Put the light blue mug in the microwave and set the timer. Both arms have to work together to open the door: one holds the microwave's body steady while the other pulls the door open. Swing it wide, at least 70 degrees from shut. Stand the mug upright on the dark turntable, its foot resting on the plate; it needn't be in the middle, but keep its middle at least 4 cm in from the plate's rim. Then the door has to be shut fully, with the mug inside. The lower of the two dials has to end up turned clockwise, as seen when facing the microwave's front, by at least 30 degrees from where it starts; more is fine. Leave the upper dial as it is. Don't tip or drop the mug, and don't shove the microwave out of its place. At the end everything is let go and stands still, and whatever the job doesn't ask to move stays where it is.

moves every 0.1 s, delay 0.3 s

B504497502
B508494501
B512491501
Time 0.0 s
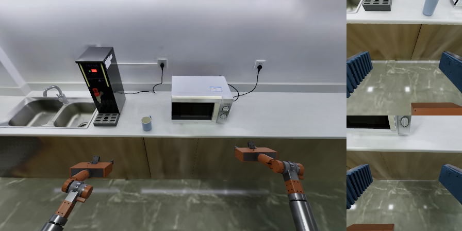C543 R597688387502566575600498499089e600652253 L404701374502568574600499498088e397654241 E500543

B514488501
B514487500
B514487500
B514487500
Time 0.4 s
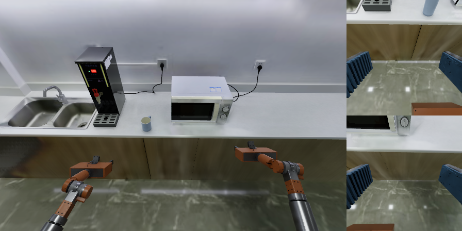C543 R598690391502566575600498499089e600653257 L405702379502568574600499498088e397656246 E500543

B515488500
B515488500
B515488500
B515488500
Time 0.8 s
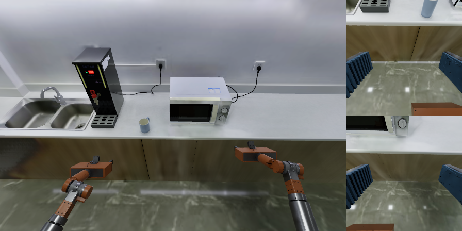C543 R597688389501566575600498501089e602651256 L404700375501568574600499499088e399654241 E500543

B514487500
B514487500
B514487500
B515488500
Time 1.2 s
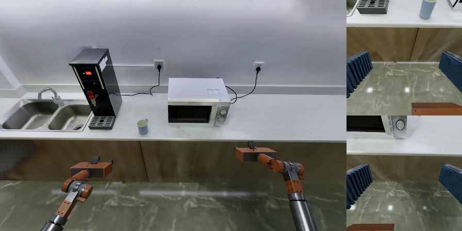C543 R597688389502566575600498500089e601652256 L404700376502568574600499499088e398654243 E500543

B515488500
B515488500
B515487500
B514487500
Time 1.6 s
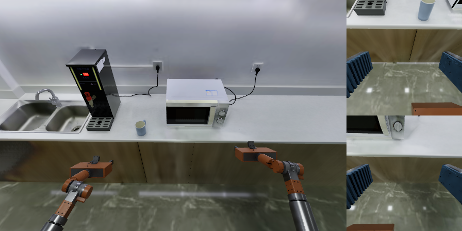C543 R600687385501566575600498500089e603651252 L407699371501568574600499499088e401653238 E500543

B514487500
B514488500
B515488500
B515488500
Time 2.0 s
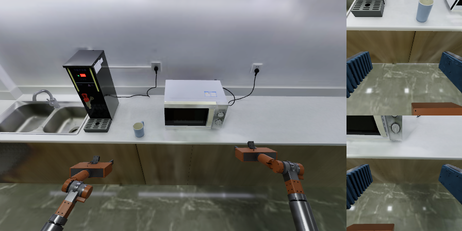C543 R599688387501566575600498500089e603652254 L406700373501568574600499499088e400654240 E500543

B515487500
B515487500
B514487500
B514488500
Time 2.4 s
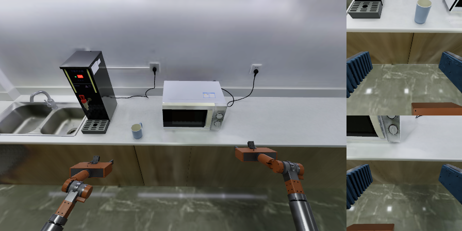C543 R599688386502566575600498500089e602652252 L406701372502568574600499499088e400654239 E500543

B514488500
B514488500
B515487500
B515487500
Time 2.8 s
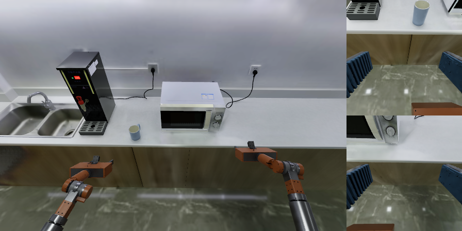C543 R593688385502566575600498499089e594652252 L400700374502568574600499498088e392654241 E500543

B515487500
B515488500
B514488500
B514488500
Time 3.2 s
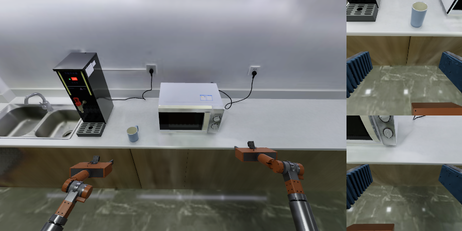C543 R598690386501566575600498500089e602654253 L405702372501568574600499499088e399656239 E500543

B514487500
B515487500
B515487500
B515488500
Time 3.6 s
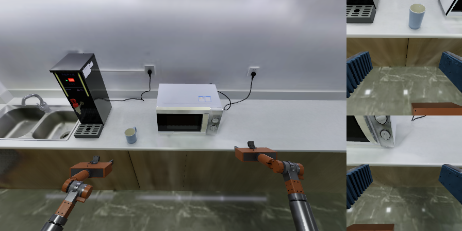C544 R599689385501566575600498500089e602653252 L406701372501568574600499499088e400655239 E500543

B515488500
B514488500
B514487500
B514487500
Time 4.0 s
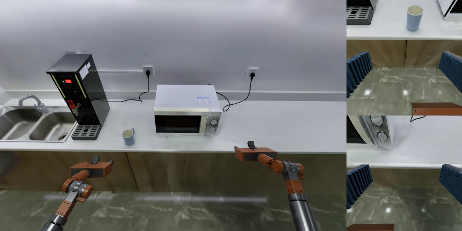C543 R596693388501566575600498500089e599657255 L403705374501568574600499499088e397659241 E500543

B515487500
B515488500
B515488500
B514488500
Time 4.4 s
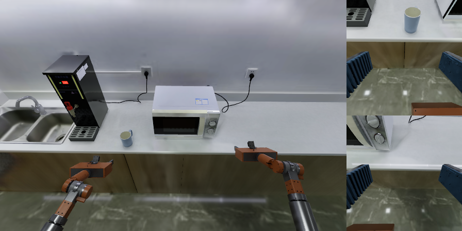C544 R601691384501566575600498501089e605655251 L408704370501568574600499499088e402657236 E500543

B514487500
B514487500
B515487500
B515488500
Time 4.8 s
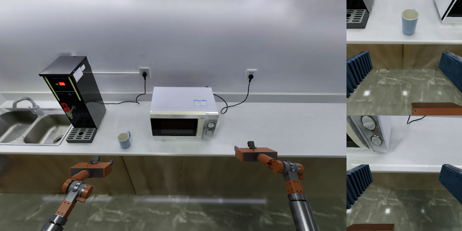C543 R597690389501566575600498501089e602654256 L404703374501568574600499500088e399656241 E500543

B515488500
B515488500
B514487500
B514487500
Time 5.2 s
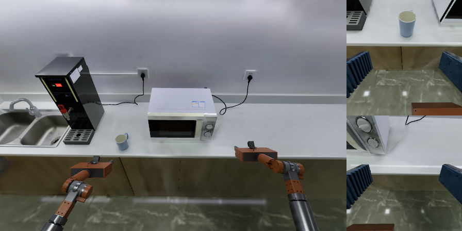C543 R596688387501566575600498500089e600652254 L403700373501568574600499499088e397654240 E500543

B514487500
B514488500
B515488500
B515488500
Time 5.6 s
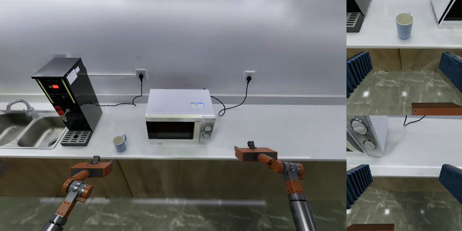C543 R597690388501566575600498500089e600654254 L404702374501568574600499499088e398656241 E500543

B515488500
B515487500
B514487500
B514487500
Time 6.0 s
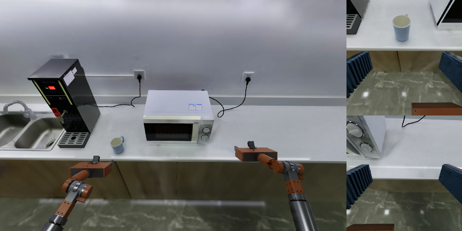C543 R604693386501566575600498501089e609657253 L411705371501568574600499500088e406659237 E500543

B514487500
B515488500
B515488500
B515488500
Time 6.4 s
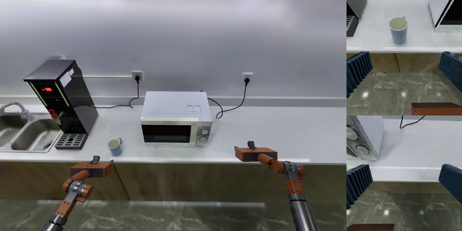C544 R597691387501566575600498501089e602654254 L405703372501568574600499500088e399657239 E500543

B514488500
B514487500
B514487500
B515487500
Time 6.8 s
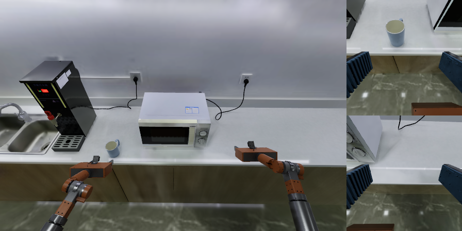C543 R598688387502566575600498500089e601651253 L405700374502568574600499499088e399654240 E500543

B515487500
B515488500
B515488500
B514488500
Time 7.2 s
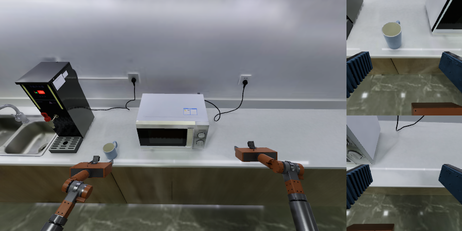C543 R598687388500566575600498501089e603650254 L405699371500568574600499500088e401653238 E500543

B514488500
B514487500
B514487500
B515487500
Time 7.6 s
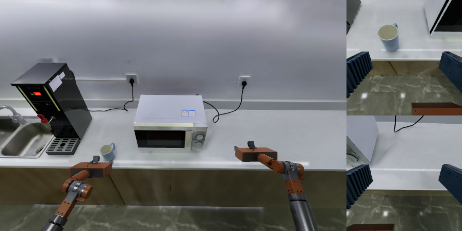C543 R598689387501566575600498500089e602653254 L405702373501568574600499499088e399655240 E500543

B515487500
B515488500
B515488500
B514488500
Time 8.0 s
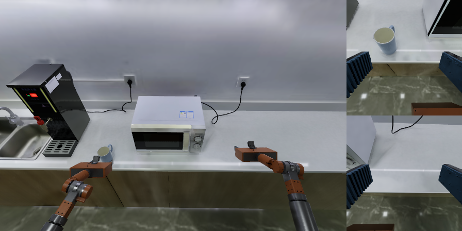C544 R594692382502566575600498500089e597656248 L401705368502568574600499499088e395658235 E500543

B514488500
B514487500
B515487500
B515487500
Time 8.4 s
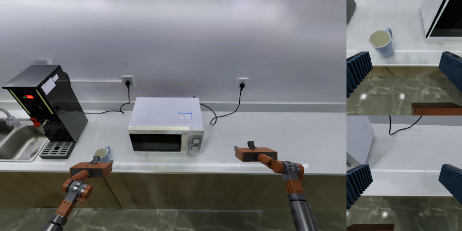C543 R597689387501566575600498501089e602652253 L404701371501568574600499500088e399655238 E500543

B515487500
B515488500
B514488500
B514488500
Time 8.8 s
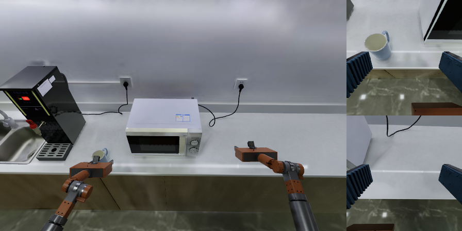C543 R601689385501566575600498500089e604653251 L408701371501568574600499499088e401655238 E500543

B514488500
B515487500
B515487500
B515487500
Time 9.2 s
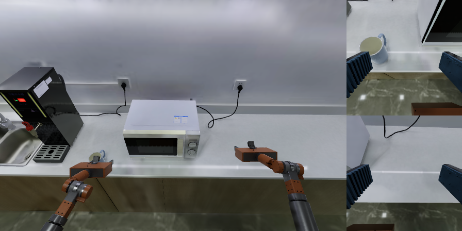C543 R599687388501566575600498500089e602650254 L406699374501568574600499499088e400652241 E500543

B515487500
B514488500
B514488500
B514488500
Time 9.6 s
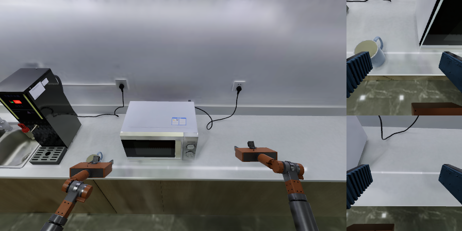C543 R598688386501566575600498501089e602652253 L405700371501568574600499499088e399654238 E500543

B514488500
B515487500
B515487500
B515487500
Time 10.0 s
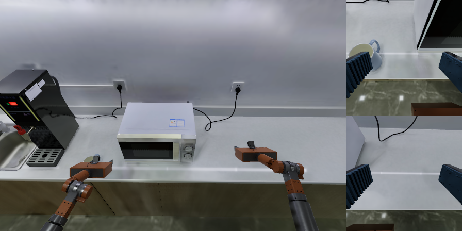C543 R601688389501566575600498501089e605652255 L408701374501568574600499499088e403654241 E500543

B515487500
B514488500
B514488500
B514488500
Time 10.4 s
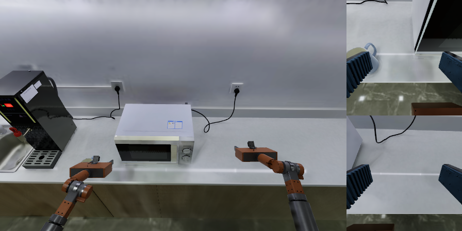C544 R599691385501566575600498501089e603655251 L406704369501568574600499500088e401657236 E500543

B511491500
B507494500
hold
hold
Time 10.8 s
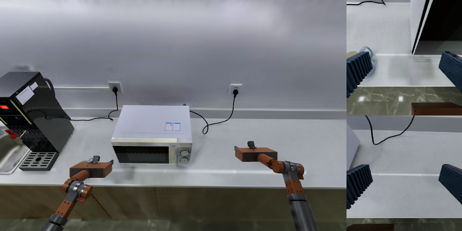C543 R601689389501566575600498501089e605653255 L408702374501568574600499500088e403655240 E500543

hold
hold
R495494501501499500460 L507495498
R489487502501498500460 L514490497501501500500
R477473504503495501460 L529481494501504500500
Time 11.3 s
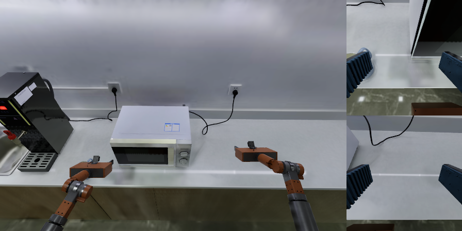C543 R597688387501566575600498500089e601652254 L404701373501568574600499499088e399654240 E500543

R467460507505492502460 L542473490501505500500
R464456507505491502460 L547469490502505500500
R463454507505492501460 L548469489502505500500
R462453508505492501472 L550467489502505500500
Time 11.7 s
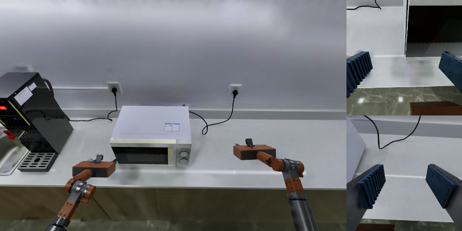C543 R587676389494562578600499509035e600652256 L418691370505566575600500494088e406655238 E500543

R461452508505491502484 L552466489502506500500
R462453508505491502500 L552470490503505500500
R462453508506491502500 L551475491503503499500
R461457509505491502500 L554488493504500499500
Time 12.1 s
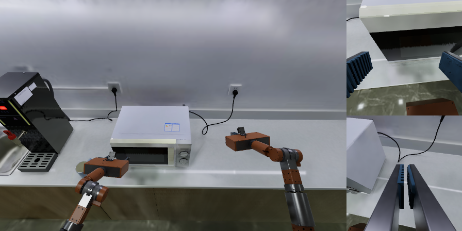C543 R572658391483557580598500520000e597650263 L437678366510564576599501487088e417654235 E500543

R460461509505491501500 L556498496505498499500
R453474512505491501500 L560507496505496499500
R447487516503491502500 L561511498507494499500
R443496516502491502500 L561514497506495498500e537484490
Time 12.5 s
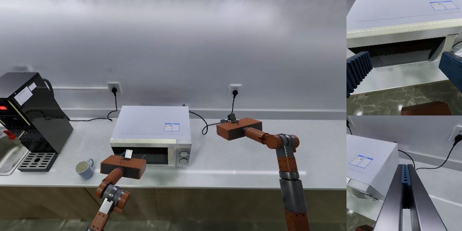C543 R555640395471550581594500534000e593647272 L460672363510559580599502486088e434651231 E500543

R443500517503491501500 L559514497505495498500e523489501
R445502516502491501500 L546509498505496499500
R447502515502491502500 L535507499503497500500
R464500510502494501500 L519504500e491506515
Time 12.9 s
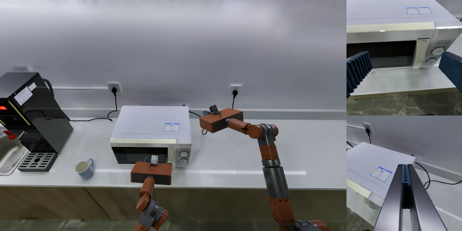C543 R531637402459545579588500547000e585644281 L485677362504550587600501495088e451645226 E500543

R480501506501497500500 L506501500e480512515
R490500503 L502498501
hold
hold
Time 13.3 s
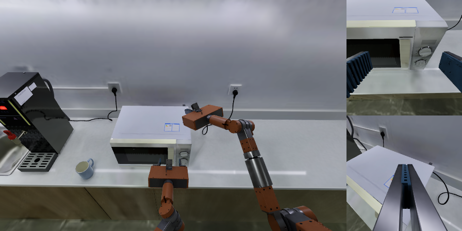C543 R515637407450542575584501555000e579641286 L495679362502547588600501498088e452645230 E500543

hold
R500507500e501506501 L500507500e499508500
R500514500e501514501 L500514500e499515500
R501518500e500517500 L500517500e499518500
R500518500e500517500 L500517500e499517499
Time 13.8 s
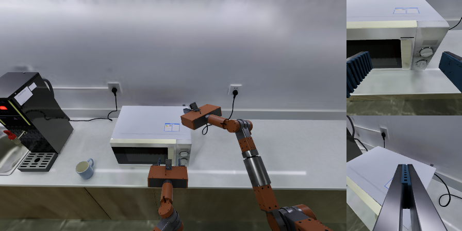C543 R514639408450542575583500555000e579642287 L495680362502547588600501497088e450648231 E500543

R500517500e500517501 L500517501e500517499
R500518500e500517500 L500518500e500518499
R500517500e499517500 L500518500e499518499
R500517500e499517500 L500517500e499518499
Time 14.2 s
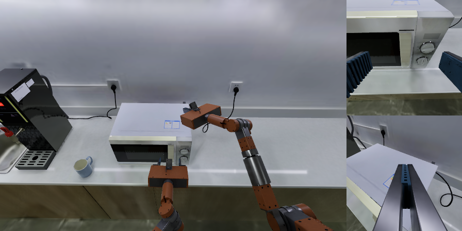C544 R513641407450542576584500555000e577645285 L494683361503547588600501497088e448650230 E500543

R499518500e500517501 L500517500e499518499
R500518500e500517500 L500518500e500518499
R501517500e500517500 L500518500e500518499
R500517500e500517501 L500518500e499518499
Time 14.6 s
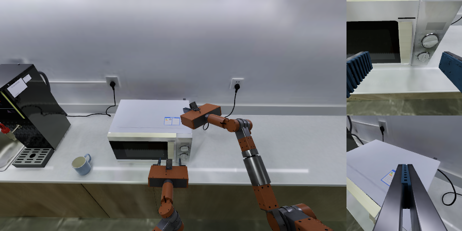C543 R516639404450542576584500555000e580643283 L497681358502547588600501497088e451648228 E500543

R500518500e500517501 L500517500e499518499
R500518500e500517500 L500517500e500517499
R500517500e500517501 L500518500e500517499
R500511500e500511501 L500512500e499512499
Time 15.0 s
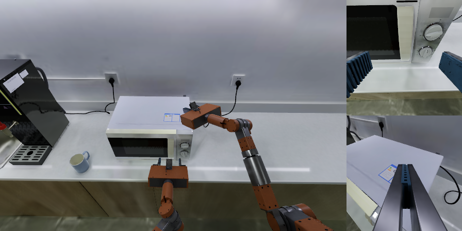C543 R515639407450542575583500555000e580642286 L496681361502547588600501497088e451648231 E500543

R500506500e499505500 L500505500e499506499
R500503500e499503500 L500502500e500504499
R500503500e500504501 L500503500e500504499
R500503500e500505502 L500503500e500505499
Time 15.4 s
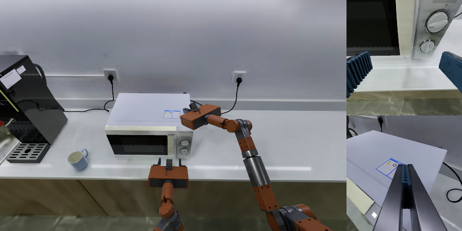C543 R514640404450542575583500555000e580643283 L496681358502547588600501498088e451649228 E500543

R500503500e499505502 L500503500e501506498
R500503500e500504501 L500503500e500505499
R500503500e500503501 L500503500e499504499
R500503500e499504501 L500503500e500504499
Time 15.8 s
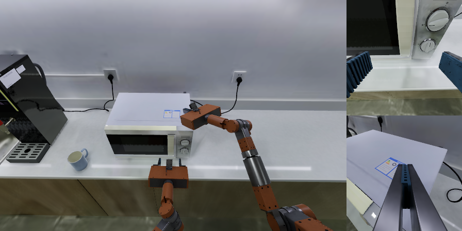C543 R514641404450543575583500555000e580643283 L496682359502547588600501498088e451649228 E500543

R500502500e499504501 L499503500e501505498
R500503500e500505502 L499503500e501506498
R500503500e500504501 L500503500e500505499
R501503500e500503501 L500503500e500504499
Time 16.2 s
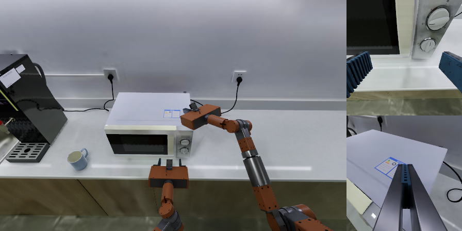C543 R514641404450543575583500555000e580643283 L496682359502547588600501498088e451649228 E500543

R500503500e500504501 L500503500e500504499
R500503500e499504502 L500503500e500505499
R500503500e499505502 L500502500e501506499
R500503500e500504501 L500503500e500505499
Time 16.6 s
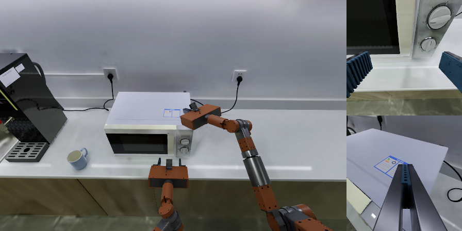C543 R514640403450542576584500555000e578643282 L495681358502547588600501497088e449648227 E500543

R500503500e500503501 L500503500e500504499
R500503500e499504501 L500503500e500504499
Re499503502 Le500504499
Re500503502 Le501504499
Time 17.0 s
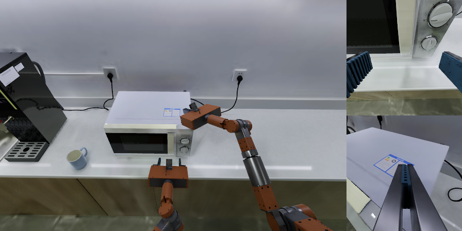C543 R514640403450542576584500555000e578642282 L495681358502547588600501497088e449648227 E500543

Re500503502 Le501504499
Re499503502 Le501504499
Re499503502 Le501504499
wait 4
R500503500 L500501505500500500470
R500506500 L501502509501500500470
R499513499 L501503518501500500480e489506525
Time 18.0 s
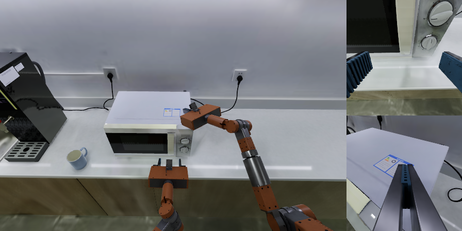C543 R514640403450542576584500555000e578643281 L495681357502547588600501497088e448648229 E500543

R499519499499499500500 L501505526500500500492e487506535
R499519499 L502504530
R500517500 L502504530
R500513499 L501502527
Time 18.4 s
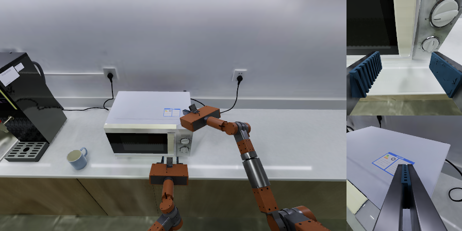C543 R513645403450542575583501555000e578643280 L495684366502547588600501497061e447649238 E500543

R500510499 L501502523e490500530
R500508500 L500502519e487501528
R500507500 L500500518
R500505500 L500500512
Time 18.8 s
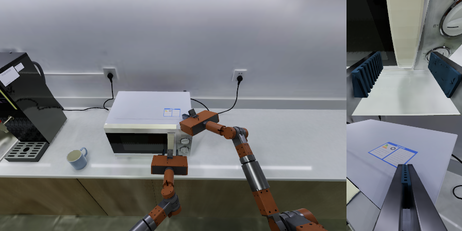C543 R513649403450542576583501555000e579644279 L496685376502547588600500497060e445648248 E500543

R500504499 L500500507
R500504499 L500500503500501499460
R500503499 L500500501500501499460e494502504
R500503499 L500500500500500500460e496501504
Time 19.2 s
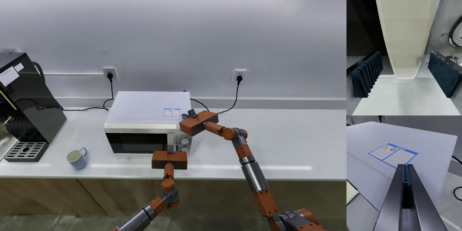C543 R512649404449541576583501556000e579644279 L496686381503547588600501497054e443648256 E500543

R500503500 L500500500500500501463
R500503499 L500500500500500500467
R500503499 L500500500500500500467
R500503499 L500501500500500501467
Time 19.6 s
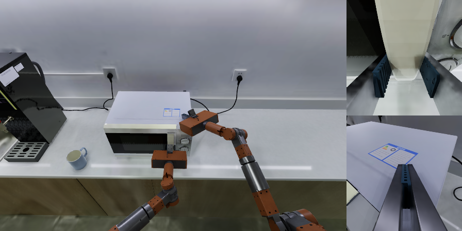C543 R512649404449541576583501556000e579644278 L496686381503547588600500496034e442648256 E500543

R500503499
R500503499
R500503499
R501504500
R500504499
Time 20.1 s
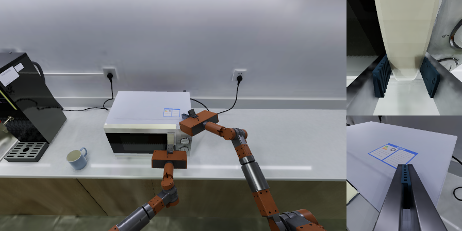C543 R512649404449541576583501555000e579644279 L496686381503547588600500497034e442648257 E500543

R500503499
R500503499
R500503499
R500503499
R500504499
R500503499
R500503499
R500503499
R500503499 L500500498
R500504499 L500500496500501500490
R500503499 L498501489500504500490
R500503499 L497501483500506500490e478512486
R501504499 L493502471500510500490e466516476
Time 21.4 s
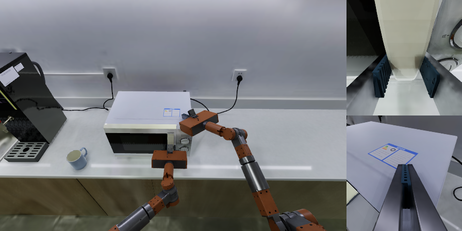C543 R512649404449541576583501555000e579644279 L496686381503547588600500496034e440649255 E500543

R501503499 L491501461501514500490
R500503499 L485502454500515500490
R500503499 L481503451500517500490
R500503499 L477503452500517500490
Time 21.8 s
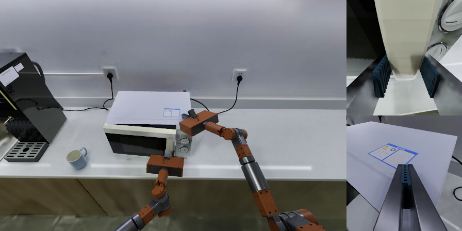C543 R512649404449541576583501556000e579644279 L494686369517547587598500481034e427654247 E500543

R500504499 L474502453499517500490
R500503499 L471502455500517500490
R500503499 L469502457500517500490e424486488
R500504499 L464502459500518501490
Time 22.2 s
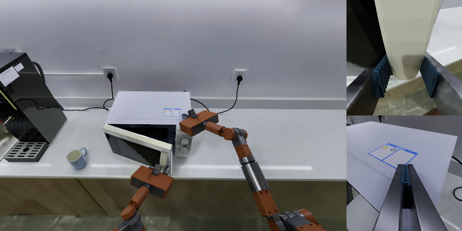C543 R512649404449541576583501556000e579644279 L485686348539547579589500455034e398656236 E500543

R500503499 L460502460500518501490
R500503499 L457504464500518501490
R500503499 L457503467500517501490
R500503499 L454503471499517502490
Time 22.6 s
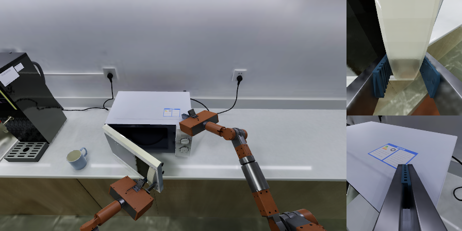C543 R512649404449541576583501555000e579644278 L468686328562546563571500430034e360644235 E500543

R500504499 L452503473499517501490
R500504499 L450502478500517501490e452448511
R500503499 L449503480500517501490
R500503499 L448503484499516501490
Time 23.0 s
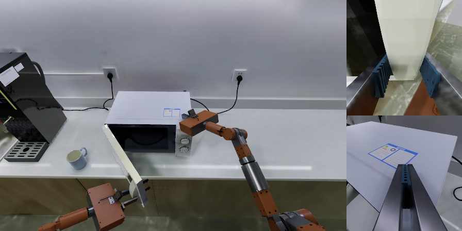C543 R512649404449541576583501555000e579644278 L452686316576546546552500415034e337627238 E500543

R500503500 L447502487499516501490e473452525
R500503499 L448502492500516501490e480457529
R500503499 L449502496500516502490
R500504499 L457501499500513501490
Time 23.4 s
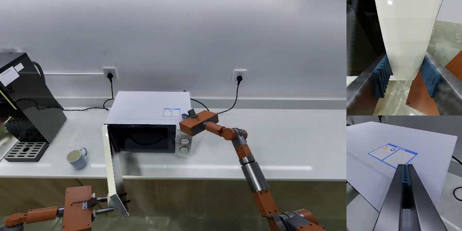C543 R512649404449541576583501555000e579644278 L430686309585546524528500404034e323608244 E500543

R500503499 L465500502500510501490
R500503499 L478501502499506501490
R500504499 L489500503499503500490e501504499
R500503499 L495500501e501505496
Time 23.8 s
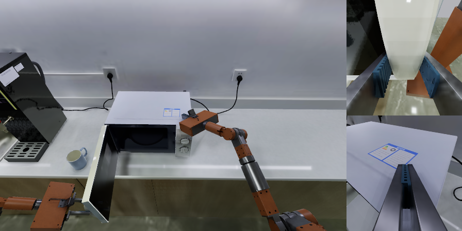C543 R512649404449541576583501555000e579644279 L410686307588547505505500400034e318597253 E500543

R500503499
R501504499
R501503499
R500503499
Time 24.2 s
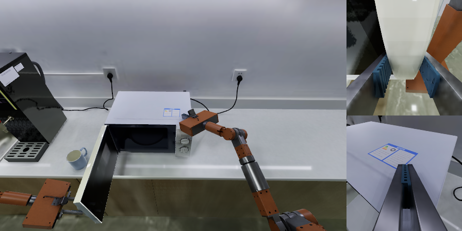C543 R512649404449541576583501555000e579644279 L408686307588548502503500400034e318597253 E500543

R500503499
R500503499
R500503499
R500503499
R500504499
R500504499
R500503499
R500503499
R500503499 L500501501500500500528
R500503499 L500500500500500500528
R500504499 L500500500501500500523
R500503499 L500501500501500500511
R500503499
R500504499
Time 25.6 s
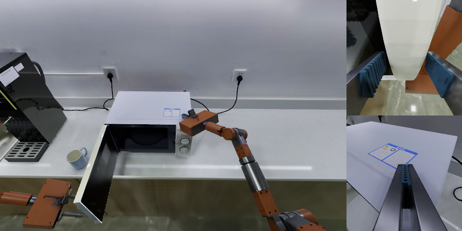C543 R512649404449541576583501555000e579644278 L409686307588547503503499400061e318597253 E500543

R500503499
R500499499 L495499500
R500496499 L490497500
R504491495500501501500 L480494501500498500500
R508485491501501501500 L472492503500496499500
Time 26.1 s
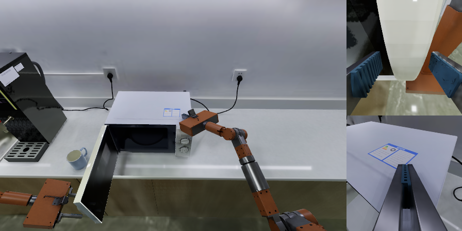C543 R512649403449542576583501556000e579645278 L407685307588547503504500400061e318595253 E500543

R518490480504502502500 L471498510500489499527
R526495472506503503500 L473503517501483498527
R530501466505503503500 L474506518501480497517
R532502464505503504500 L475507520501478497500
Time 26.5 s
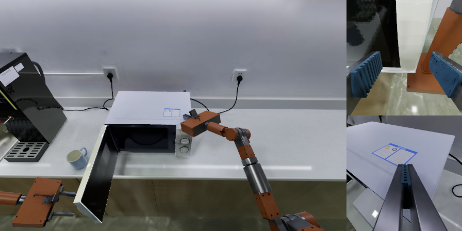C543 R518645397450538578584500554000e583648271 L396682312588545515516501401077e316593248 E500543

R531505464506504504500 L475508520501477496500
R531509463506504503500 L475509522501476496500
R522521467504505502537 L476509522502476496500
R515532472503506501537 L476508521502477496500
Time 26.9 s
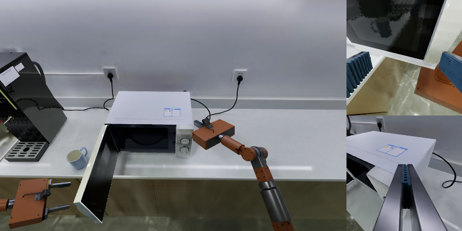C543 R531646382453527584587501549000e591654252 L385685323580540546549502413088e317596238 E500543

R509541473502506501529 L477510523501477497500
R507546474502506501516 L480512525501476498500
R505543476501506501500 L483514526501476498500
R504540479501505501500 L484515526500476499500
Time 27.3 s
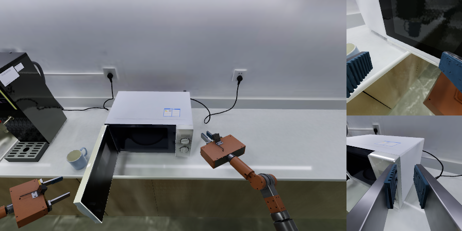C543 R537655371459521589591500541033e595656235 L375688332563535569574501433088e322606226 E500543

R502526486501503501500 L485515527500476499500
R501516491500502500500 L485513528501476499500
R500506496 L486513527501477499500
R500503499 L487513526501478499500
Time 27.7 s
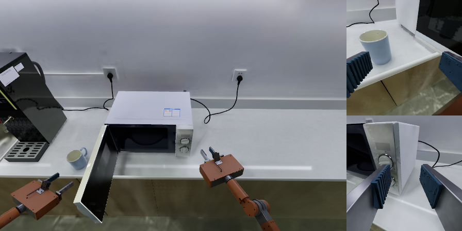C543 R539673362466519592594501535037e597656224 L367695344533535587593501464088e339625215 E500543

L491508518501485499500
L496504511501492498500
L497502505500496499500
hold
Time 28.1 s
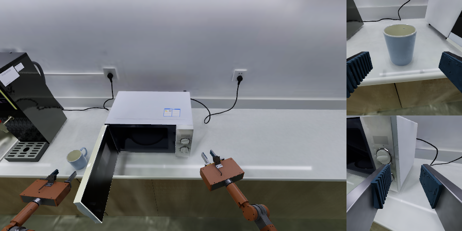C543 R540672362467518593594501533037e597656222 L363700355506534594600500493088e364644212 E500543

hold
hold
hold
L501504503
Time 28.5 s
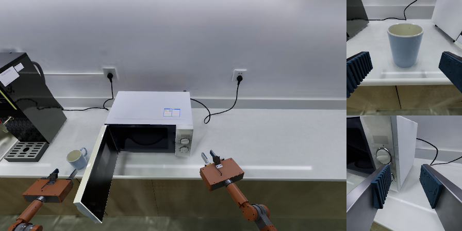C543 R539672362467518593594501533037e597656222 L361701355503534594600500497088e370647214 E500543

L502508507
L502512516
L503516524
L503513529
L502509531
L501506528
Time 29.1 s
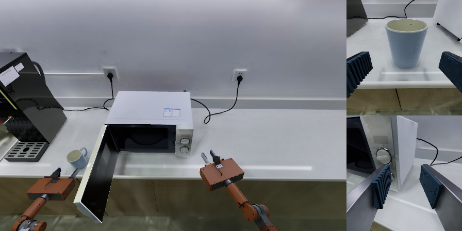C543 R539672362467518593594500533037e597656222 L362706362503534594600500497088e371649220 E500543

L500503525
L500501521
L501500518
L500500512
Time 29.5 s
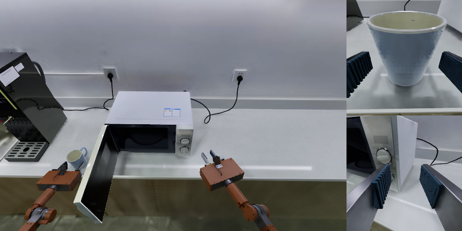C543 R539672362467518593594501533037e597656222 L362709373503534594600500497088e372650232 E500543

L500500508
L500500504
L500500501
hold
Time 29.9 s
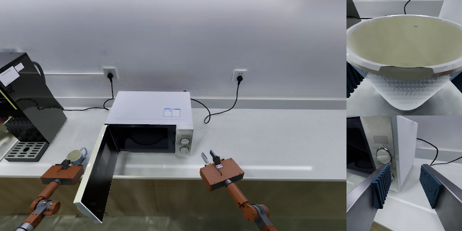C543 R539672362467518593594500533037e597656222 L362709379503534594600500497088e372650238 E500543

hold
L500501500500500500460
L501501500500500500460
L500501500500500500460
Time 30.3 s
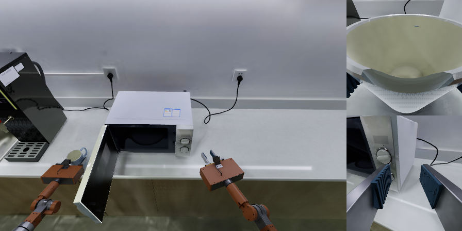C543 R539672362467518593594500533037e597656222 L362709379503534594600500497083e372650239 E500543

L500500500500500500460
L500500500500500500460
L500496499
L500492498
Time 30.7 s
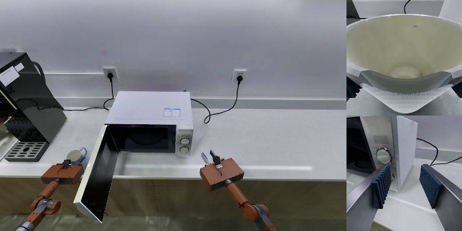C543 R539672362467518593594501533037e597656222 L362709379503534594600500497078e372650238 E500543

L502479498
L504468498
L509455499501499500490
L513447500
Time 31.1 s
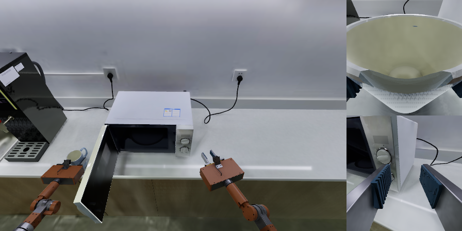C543 R539672362467518593594501533037e597656222 L364706378503535594600500497078e373651236 E500543

L515444501501498500490
L515443501e519506496
L516441501501498500490
L516440501
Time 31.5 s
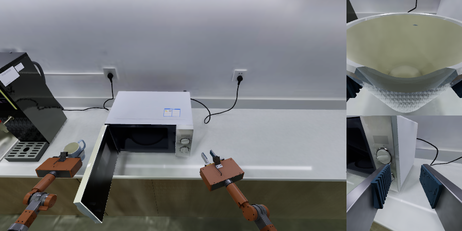C543 R539672362467518593594501533037e597656222 L368684378501535594600501499078e377652231 E500543

L516440502501498499490
L516441502
L525448505502498500490
L532456507502497500490
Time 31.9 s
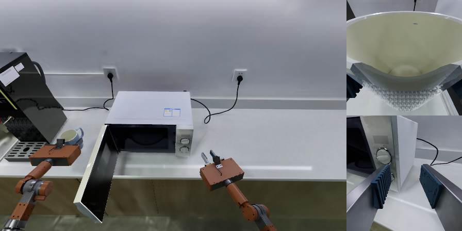C543 R539672362467518593594501533037e597656222 L375659378498536593600501502078e385654234 E500543

L544467510501497499490e544504529
L551473513501497500490e554502528
L556481508501498499490
L557484504501498499490
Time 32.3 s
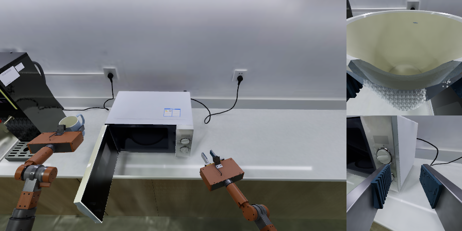C543 R539672362467518593594501533037e597656222 L391640381493535593600502507078e402655244 E500543

L557493496500497499490
L558498490501497499490
L559503487500498499490
L558506486499498499490
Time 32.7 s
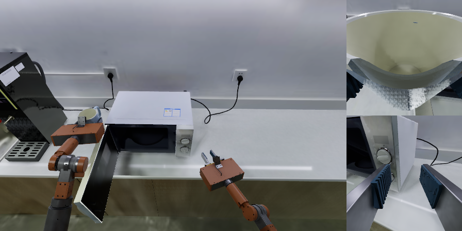C543 R539672362467518593594501533037e597656222 L415634381488534593599502512078e429653246 E500543

L555515488500498499490e531490475
L552524490500497499490e516494476
L549533491
L549539492499498499490
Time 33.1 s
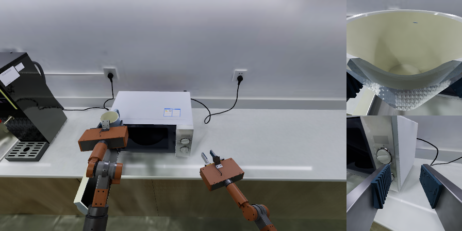C543 R539672362467518593594501533037e597656222 L436637376485533593599500515078e448648237 E500543

L540544496
L534548498e478512505
L524552501e461521514
L517554505
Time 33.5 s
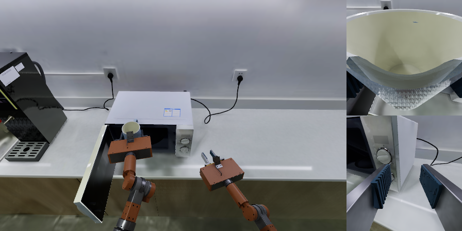C543 R539672362467518593594501533037e597656222 L457652373483533593598500518078e453646230 E500543

L514551505
L513548505e477509524
L509533504e480507522
L505517504
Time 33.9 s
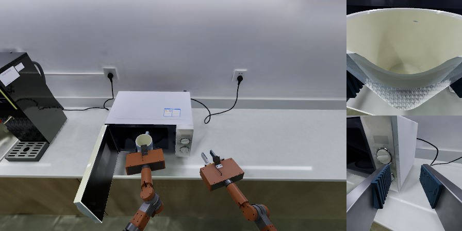C543 R539672362467518593594501533037e597656222 L465676373482534592598500519078e444650235 E500543

L502507502
hold
hold
hold
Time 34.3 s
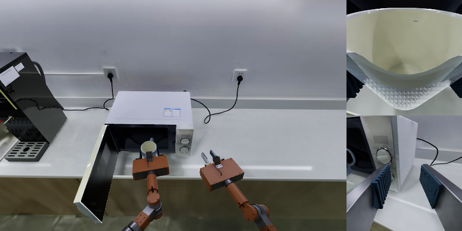C543 R539672362467518593594501533037e597656222 L468686375483534592598500518078e439652241 E500543

L500499500e500500501
L499499499500499500490e497501503
Le495502504
Le497501502
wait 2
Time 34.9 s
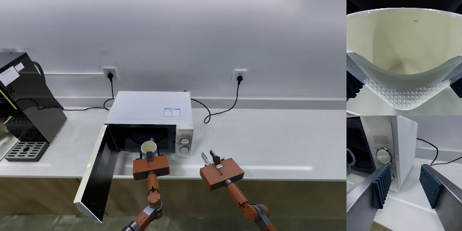C543 R539672362467518593594501533037e597656222 L468686374482534592598500519078e438652241 E500543

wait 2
L499502507
L497504514499500501490
L494505530
L491506543
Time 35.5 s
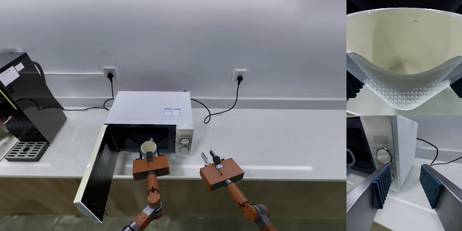C543 R539672362467518593594501533037e597656222 L468686375482534592598500519078e437652244 E500543

L489501551
L488501553
L489498553
L489498552
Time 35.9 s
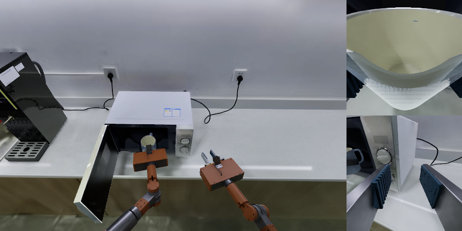C543 R539672362467518593594501533037e597656222 L464690394481535592598501519078e436648262 E500543

L490499547
L490501541
L493503529
L496506519
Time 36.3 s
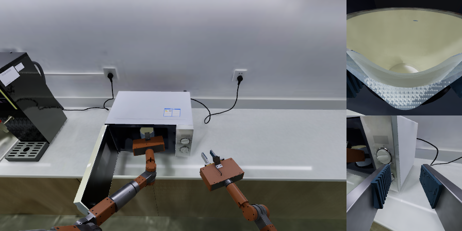C543 R539672362467518593594501533037e597656222 L460691413481535592598501519078e435640280 E500543

L498507510
L499504506
L500504502
L500501502
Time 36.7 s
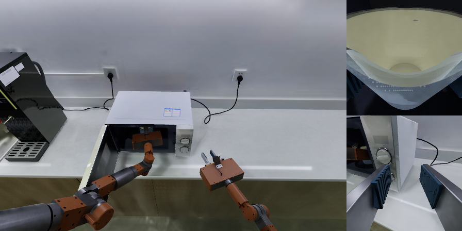C543 R539672362467518593594501533037e597656222 L458694421481535592598501520078e434630295 E500543

hold
hold
hold
hold
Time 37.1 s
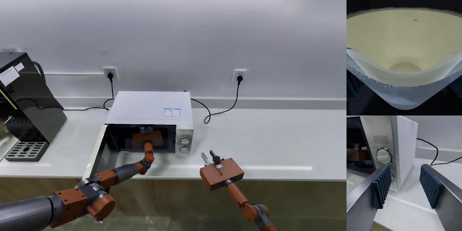C543 R539672362467518593594501533037e597656222 L458695422481535592598501520078e435627298 E500543

L500500500500500500514
L500500500500500500510
L500501500500500500508
hold
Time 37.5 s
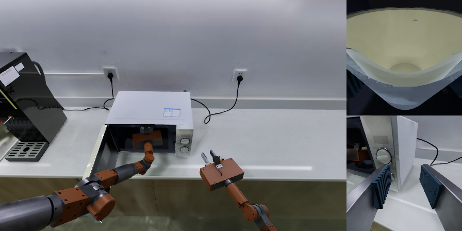C543 R539672362467518593594501533037e597656222 L458695422481535592598501519084e435627299 E500543

hold
hold
L501499495
L501497491
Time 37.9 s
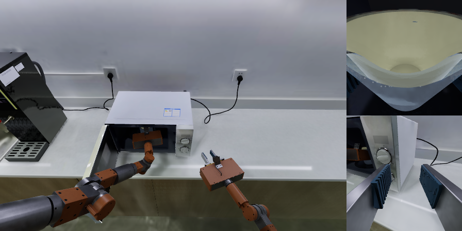C543 R539672362467518593594501533037e597656222 L458694422481535592598501519089e435629297 E500543

L503496480
L505493472
L506495463
L508495459
L511498451
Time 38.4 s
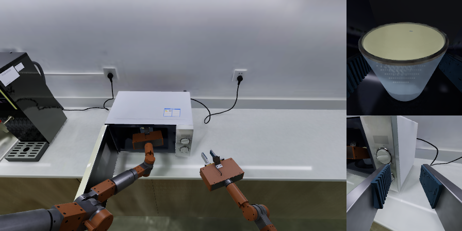C543 R539672362467518593594501533037e597656222 L459690416481533592598502519089e434638284 E500543

L512499445
L512499443
L510498443
L502486452500503500460e492512450
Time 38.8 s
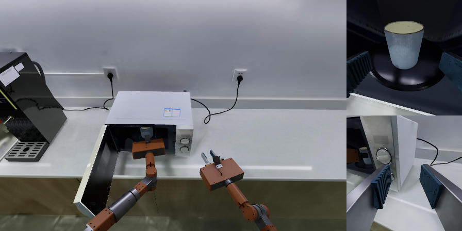C543 R539672362467518593594501533037e597656222 L464687393482533592598501519089e436649259 E500543

L494474461500506500460e485511453
L484463470501507500460
L477457476502508500460
L473457478502512500460
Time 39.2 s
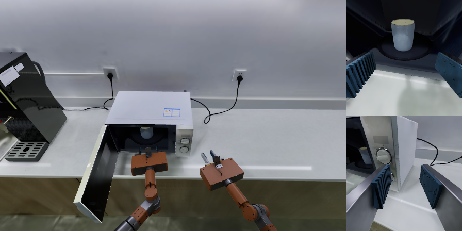C543 R539672362467518593594501533037e597656222 L464679375485533593599501515066e433653240 E500543

L469459479502515500460
L464460480502518500471
L460460480502521500483
L459466481502522501500
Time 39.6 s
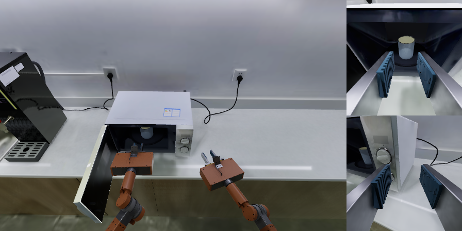C543 R539672362467518593594501533037e597656222 L453660366503531595600501497017e414655229 E500543

L458472482502522502500
L457484482501522502500
L455494482500523502500
L453501482499523503500
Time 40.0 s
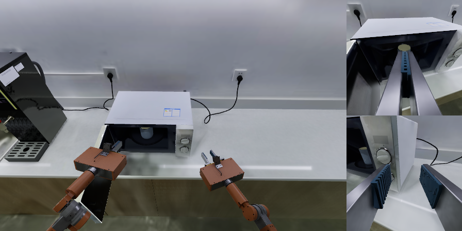C543 R539672362467518593594500533037e597656222 L437645357535529589593500464000e368645230 E500543

L453502483499522504500
L454504482499523504500
L455504482499523503500
L464516486498518504500
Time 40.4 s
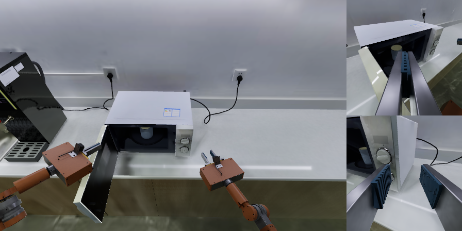C543 R539672362467518593594500533037e598656222 L418642349564529572574501433000e327613235 E500543

L474526490498515503500
L489535496498510502500
L500543502499505503500
L505531502500503501500
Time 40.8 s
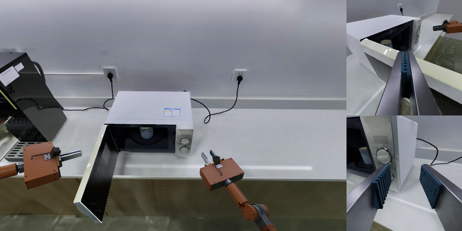C543 R539672362467518593594500533037e598656222 L404647342582532548551501414000e314590242 E500543

L503518502499501500500
L501508501
L500502501
hold
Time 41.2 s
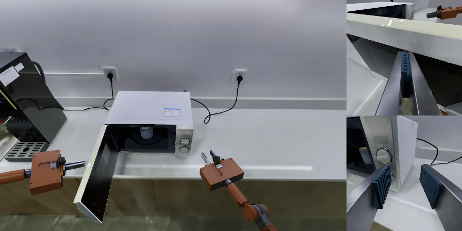C543 R539672362467518593594500533037e598656222 L404661342583535543546501411000e317595247 E500543

hold
L503502500
L508502501
L518503501500497500500
L526504501501495500500
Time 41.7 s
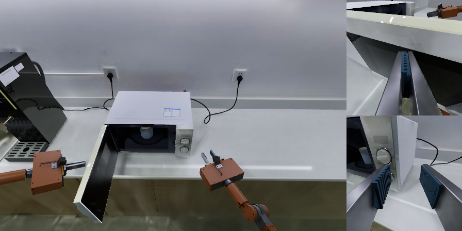C543 R539672362467518593594500533037e598656222 L404662342583535543546501411000e317597247 E500543

L535503501500492500500
L540501503500489500500
L546499506500487499500
L549499511500485499500
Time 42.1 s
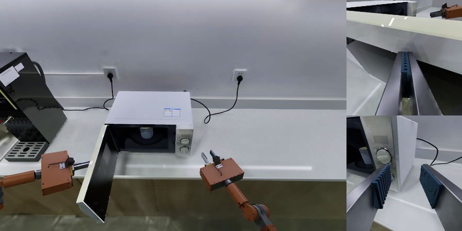C543 R539672362467518593594500534037e598656222 L417663344577536553556502417000e322607244 E500543

R497502500 L548498516500485498500
R495504501500502500500 L544498521500485498500
R488511501500506500500e464501492 L542497526500485498500
R482516501500509500500 L540497529501485499500
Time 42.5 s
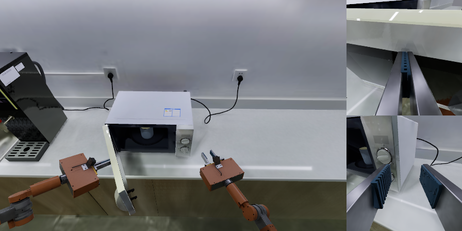C543 R539673362468518593594501533037e593656221 L436664350563536569573502432000e337626243 E500543

R477519501499510501500 L537497535501484499500
R476521502499510501500 L534497539500484498500
R475522502499510501500 L528497540500485498500
R476521502500510501500 L523497540501486499500
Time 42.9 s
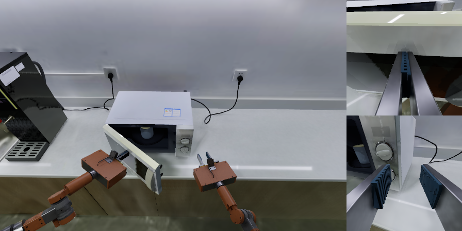C543 R533679363479518596598500522037e579656220 L450664361547535581586502449000e359643246 E500543

R476520501500510501500 L518498534500488499500
R476520502499510501500e454486514 L513499529500490499500
R481514502499507501500e466488512 L507498522500494500500
R487509501500505501500 L504499514500497500500
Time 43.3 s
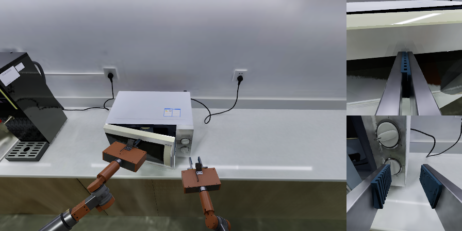C543 R524689364494518598600500506037e559652222 L460663377529535589595501468000e386653252 E500543

R494505501 L501500510
R498502500 L501500507500498499500
L501499505
L501501504
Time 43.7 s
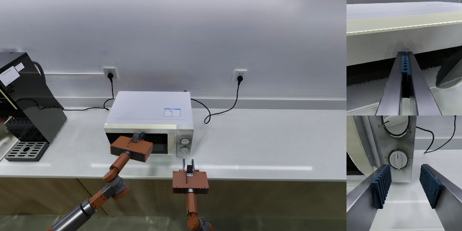C543 R518693365503518598600501497037e549649226 L462663384523534591597502475000e397654256 E500543

L500501503
L499500503
L499500502
hold
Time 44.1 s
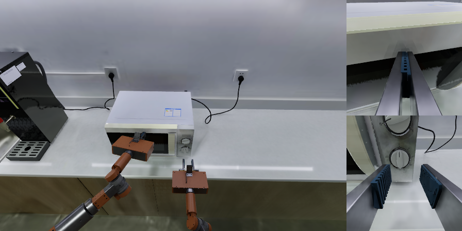C543 R518693365502518598600501497037e549649227 L463663385523534591597501476000e398654257 E500543

B502499495
hold
hold
hold
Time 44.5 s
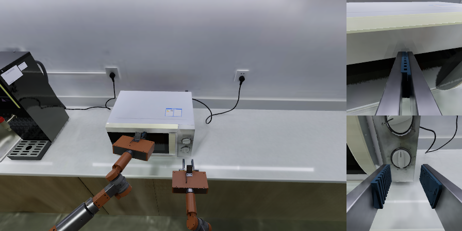C543 R518693365503518598600501497037e549649227 L463663385523535591597501475000e399654257 E500543

B502499494
L498500501 B502499491
B502499490
B502500494
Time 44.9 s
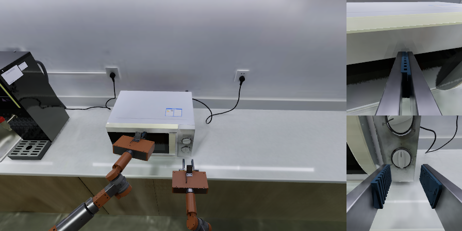C543 R518693365502518598600501497037e549649227 L463663385523534591597500475000e399654257 E500543

hold
R499501504 L498500497
R497501508 L497499492 B502499493
R495502516 L492498482 B502499494
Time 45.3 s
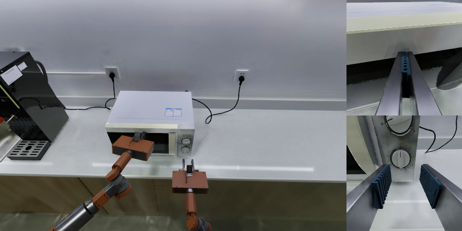C543 R518693365502518598600501498037e548649228 L462663385522534591597501476000e398654256 E500543

R494503522500501500500 L488497473499501501500
R494502524 L481496468497502501500
R494502523 L475494467496502501500
R497501519 L473493468496503502500
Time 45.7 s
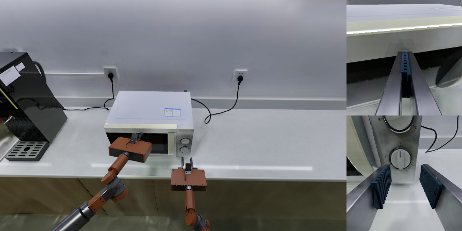C543 R517695370504518598600501496037e548648234 L459661379522535591597501476000e393654253 E500543

R499502516 L473493469496503502500
R500502514 L479496477497502501500
R500502513 L487498485
R500501509 L493499493
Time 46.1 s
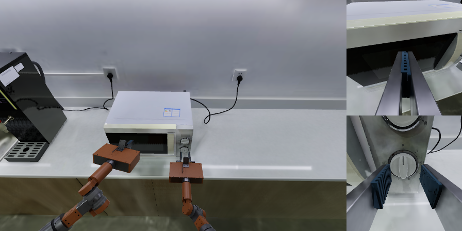C543 R515696378503518598600501496037e547647244 L447658365525541588596501473000e380653246 E500543

R500500505 L499500498
R500500502500500499463
R500500501500500499463
R501500500500500500474
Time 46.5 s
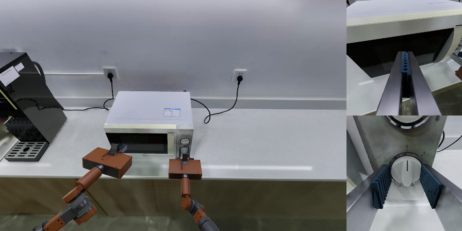C543 R514696382503518598600501497037e547646248 L444657361526542587596501471000e373651243 E500543

R501499500500500500486
R500500500500500500488
R500500499500500500488
R500501499500500500488
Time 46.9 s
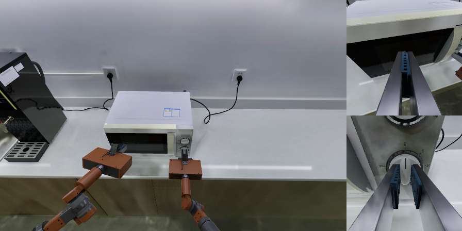C543 R515696382503519598600500496013e547646248 L444657361526542587596501471000e373651243 E500543

R500500499500500504490
R500500500500500508490
R500500500500500516490
R500500500500500523490
R500500500501500525490
R500500500501500527490
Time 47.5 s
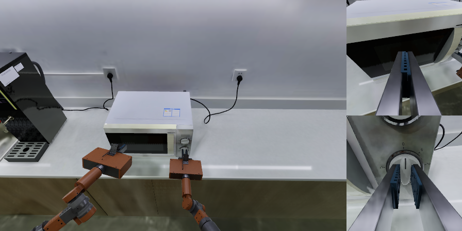C543 R515696382501519598599515496013e549647248 L444657361526542587596501471000e373651243 E500543

R500500500501500528490
R500500500501500527490
R500500501501499524490
R500500501501499523490
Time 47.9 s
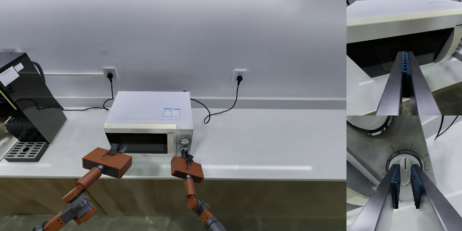C543 R515696382493516599580559496013e557650249 L444657361526542587596501471000e373651243 E500543

R500500500500500515490
R500500500500500508490
R500500500500500504490
hold
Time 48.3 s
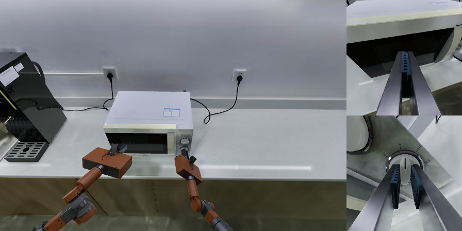C543 R515696382489512599560580497013e562652250 L444657361526542587596501471000e373651243 E500543

hold
hold
R500500500500500500520
R500500500500500500520
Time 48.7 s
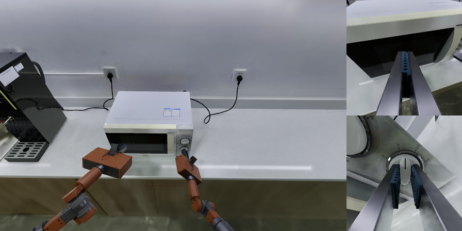C543 R515696382489512599559581497013e562652250 L444657361526542587596501471000e373651243 E500543

R500501500500500500514
hold
hold
hold
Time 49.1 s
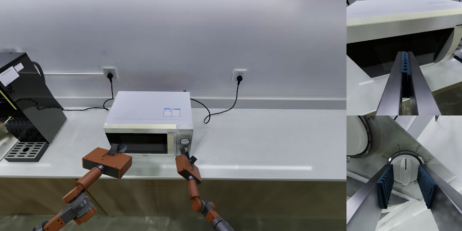C543 R515696382489512599559581497032e562652250 L444657361526542587596501471000e373651243 E500543

hold
R500500496
R501499493
R502499483
R503498474
R504497467
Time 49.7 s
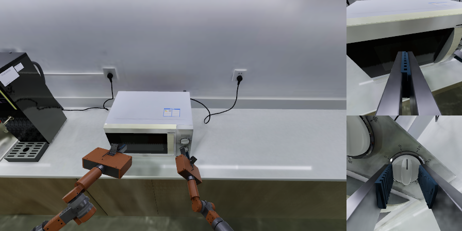C543 R514695380489511599558581497032e563653246 L444657361526542587596501471000e373651243 E500543

R505496464
R504498473
R503500483
R501500492
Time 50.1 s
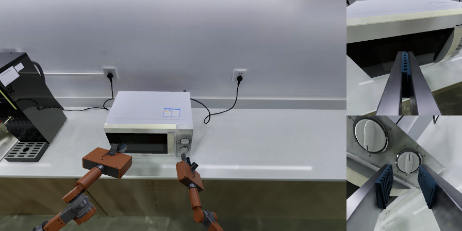C543 R516693368489511599559581498032e564654236 L444657361526542587596501471000e373651243 E500543

R500501498
hold
hold
hold
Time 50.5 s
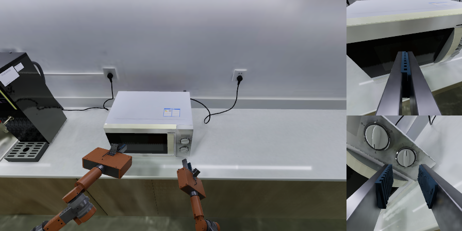C543 R516693363489512599558581497032e565655229 L444657361526542587596501471000e373651243 E500543

hold
hold
hold
hold
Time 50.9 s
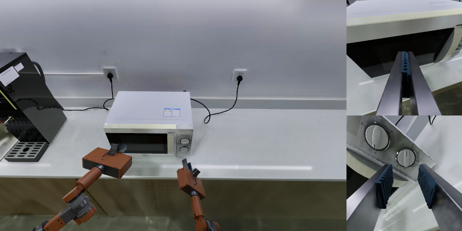C543 R516693363489512599558581497032e565655229 L444657361526542587596501471000e373651243 E500543

hold
hold
hold
hold
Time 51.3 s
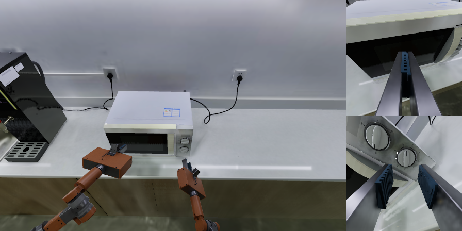C543 R516693363489512599558581497032e565655229 L444657361526542587596501471000e373651243 E500543

hold
hold
hold
hold
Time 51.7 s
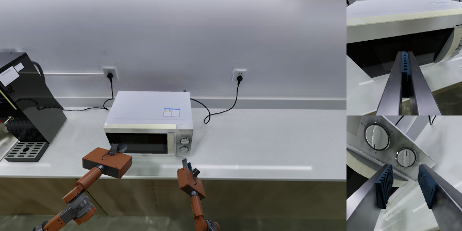C543 R516693363489512599558581497032e565655229 L444657361526542587596501471000e373651243 E500543

done
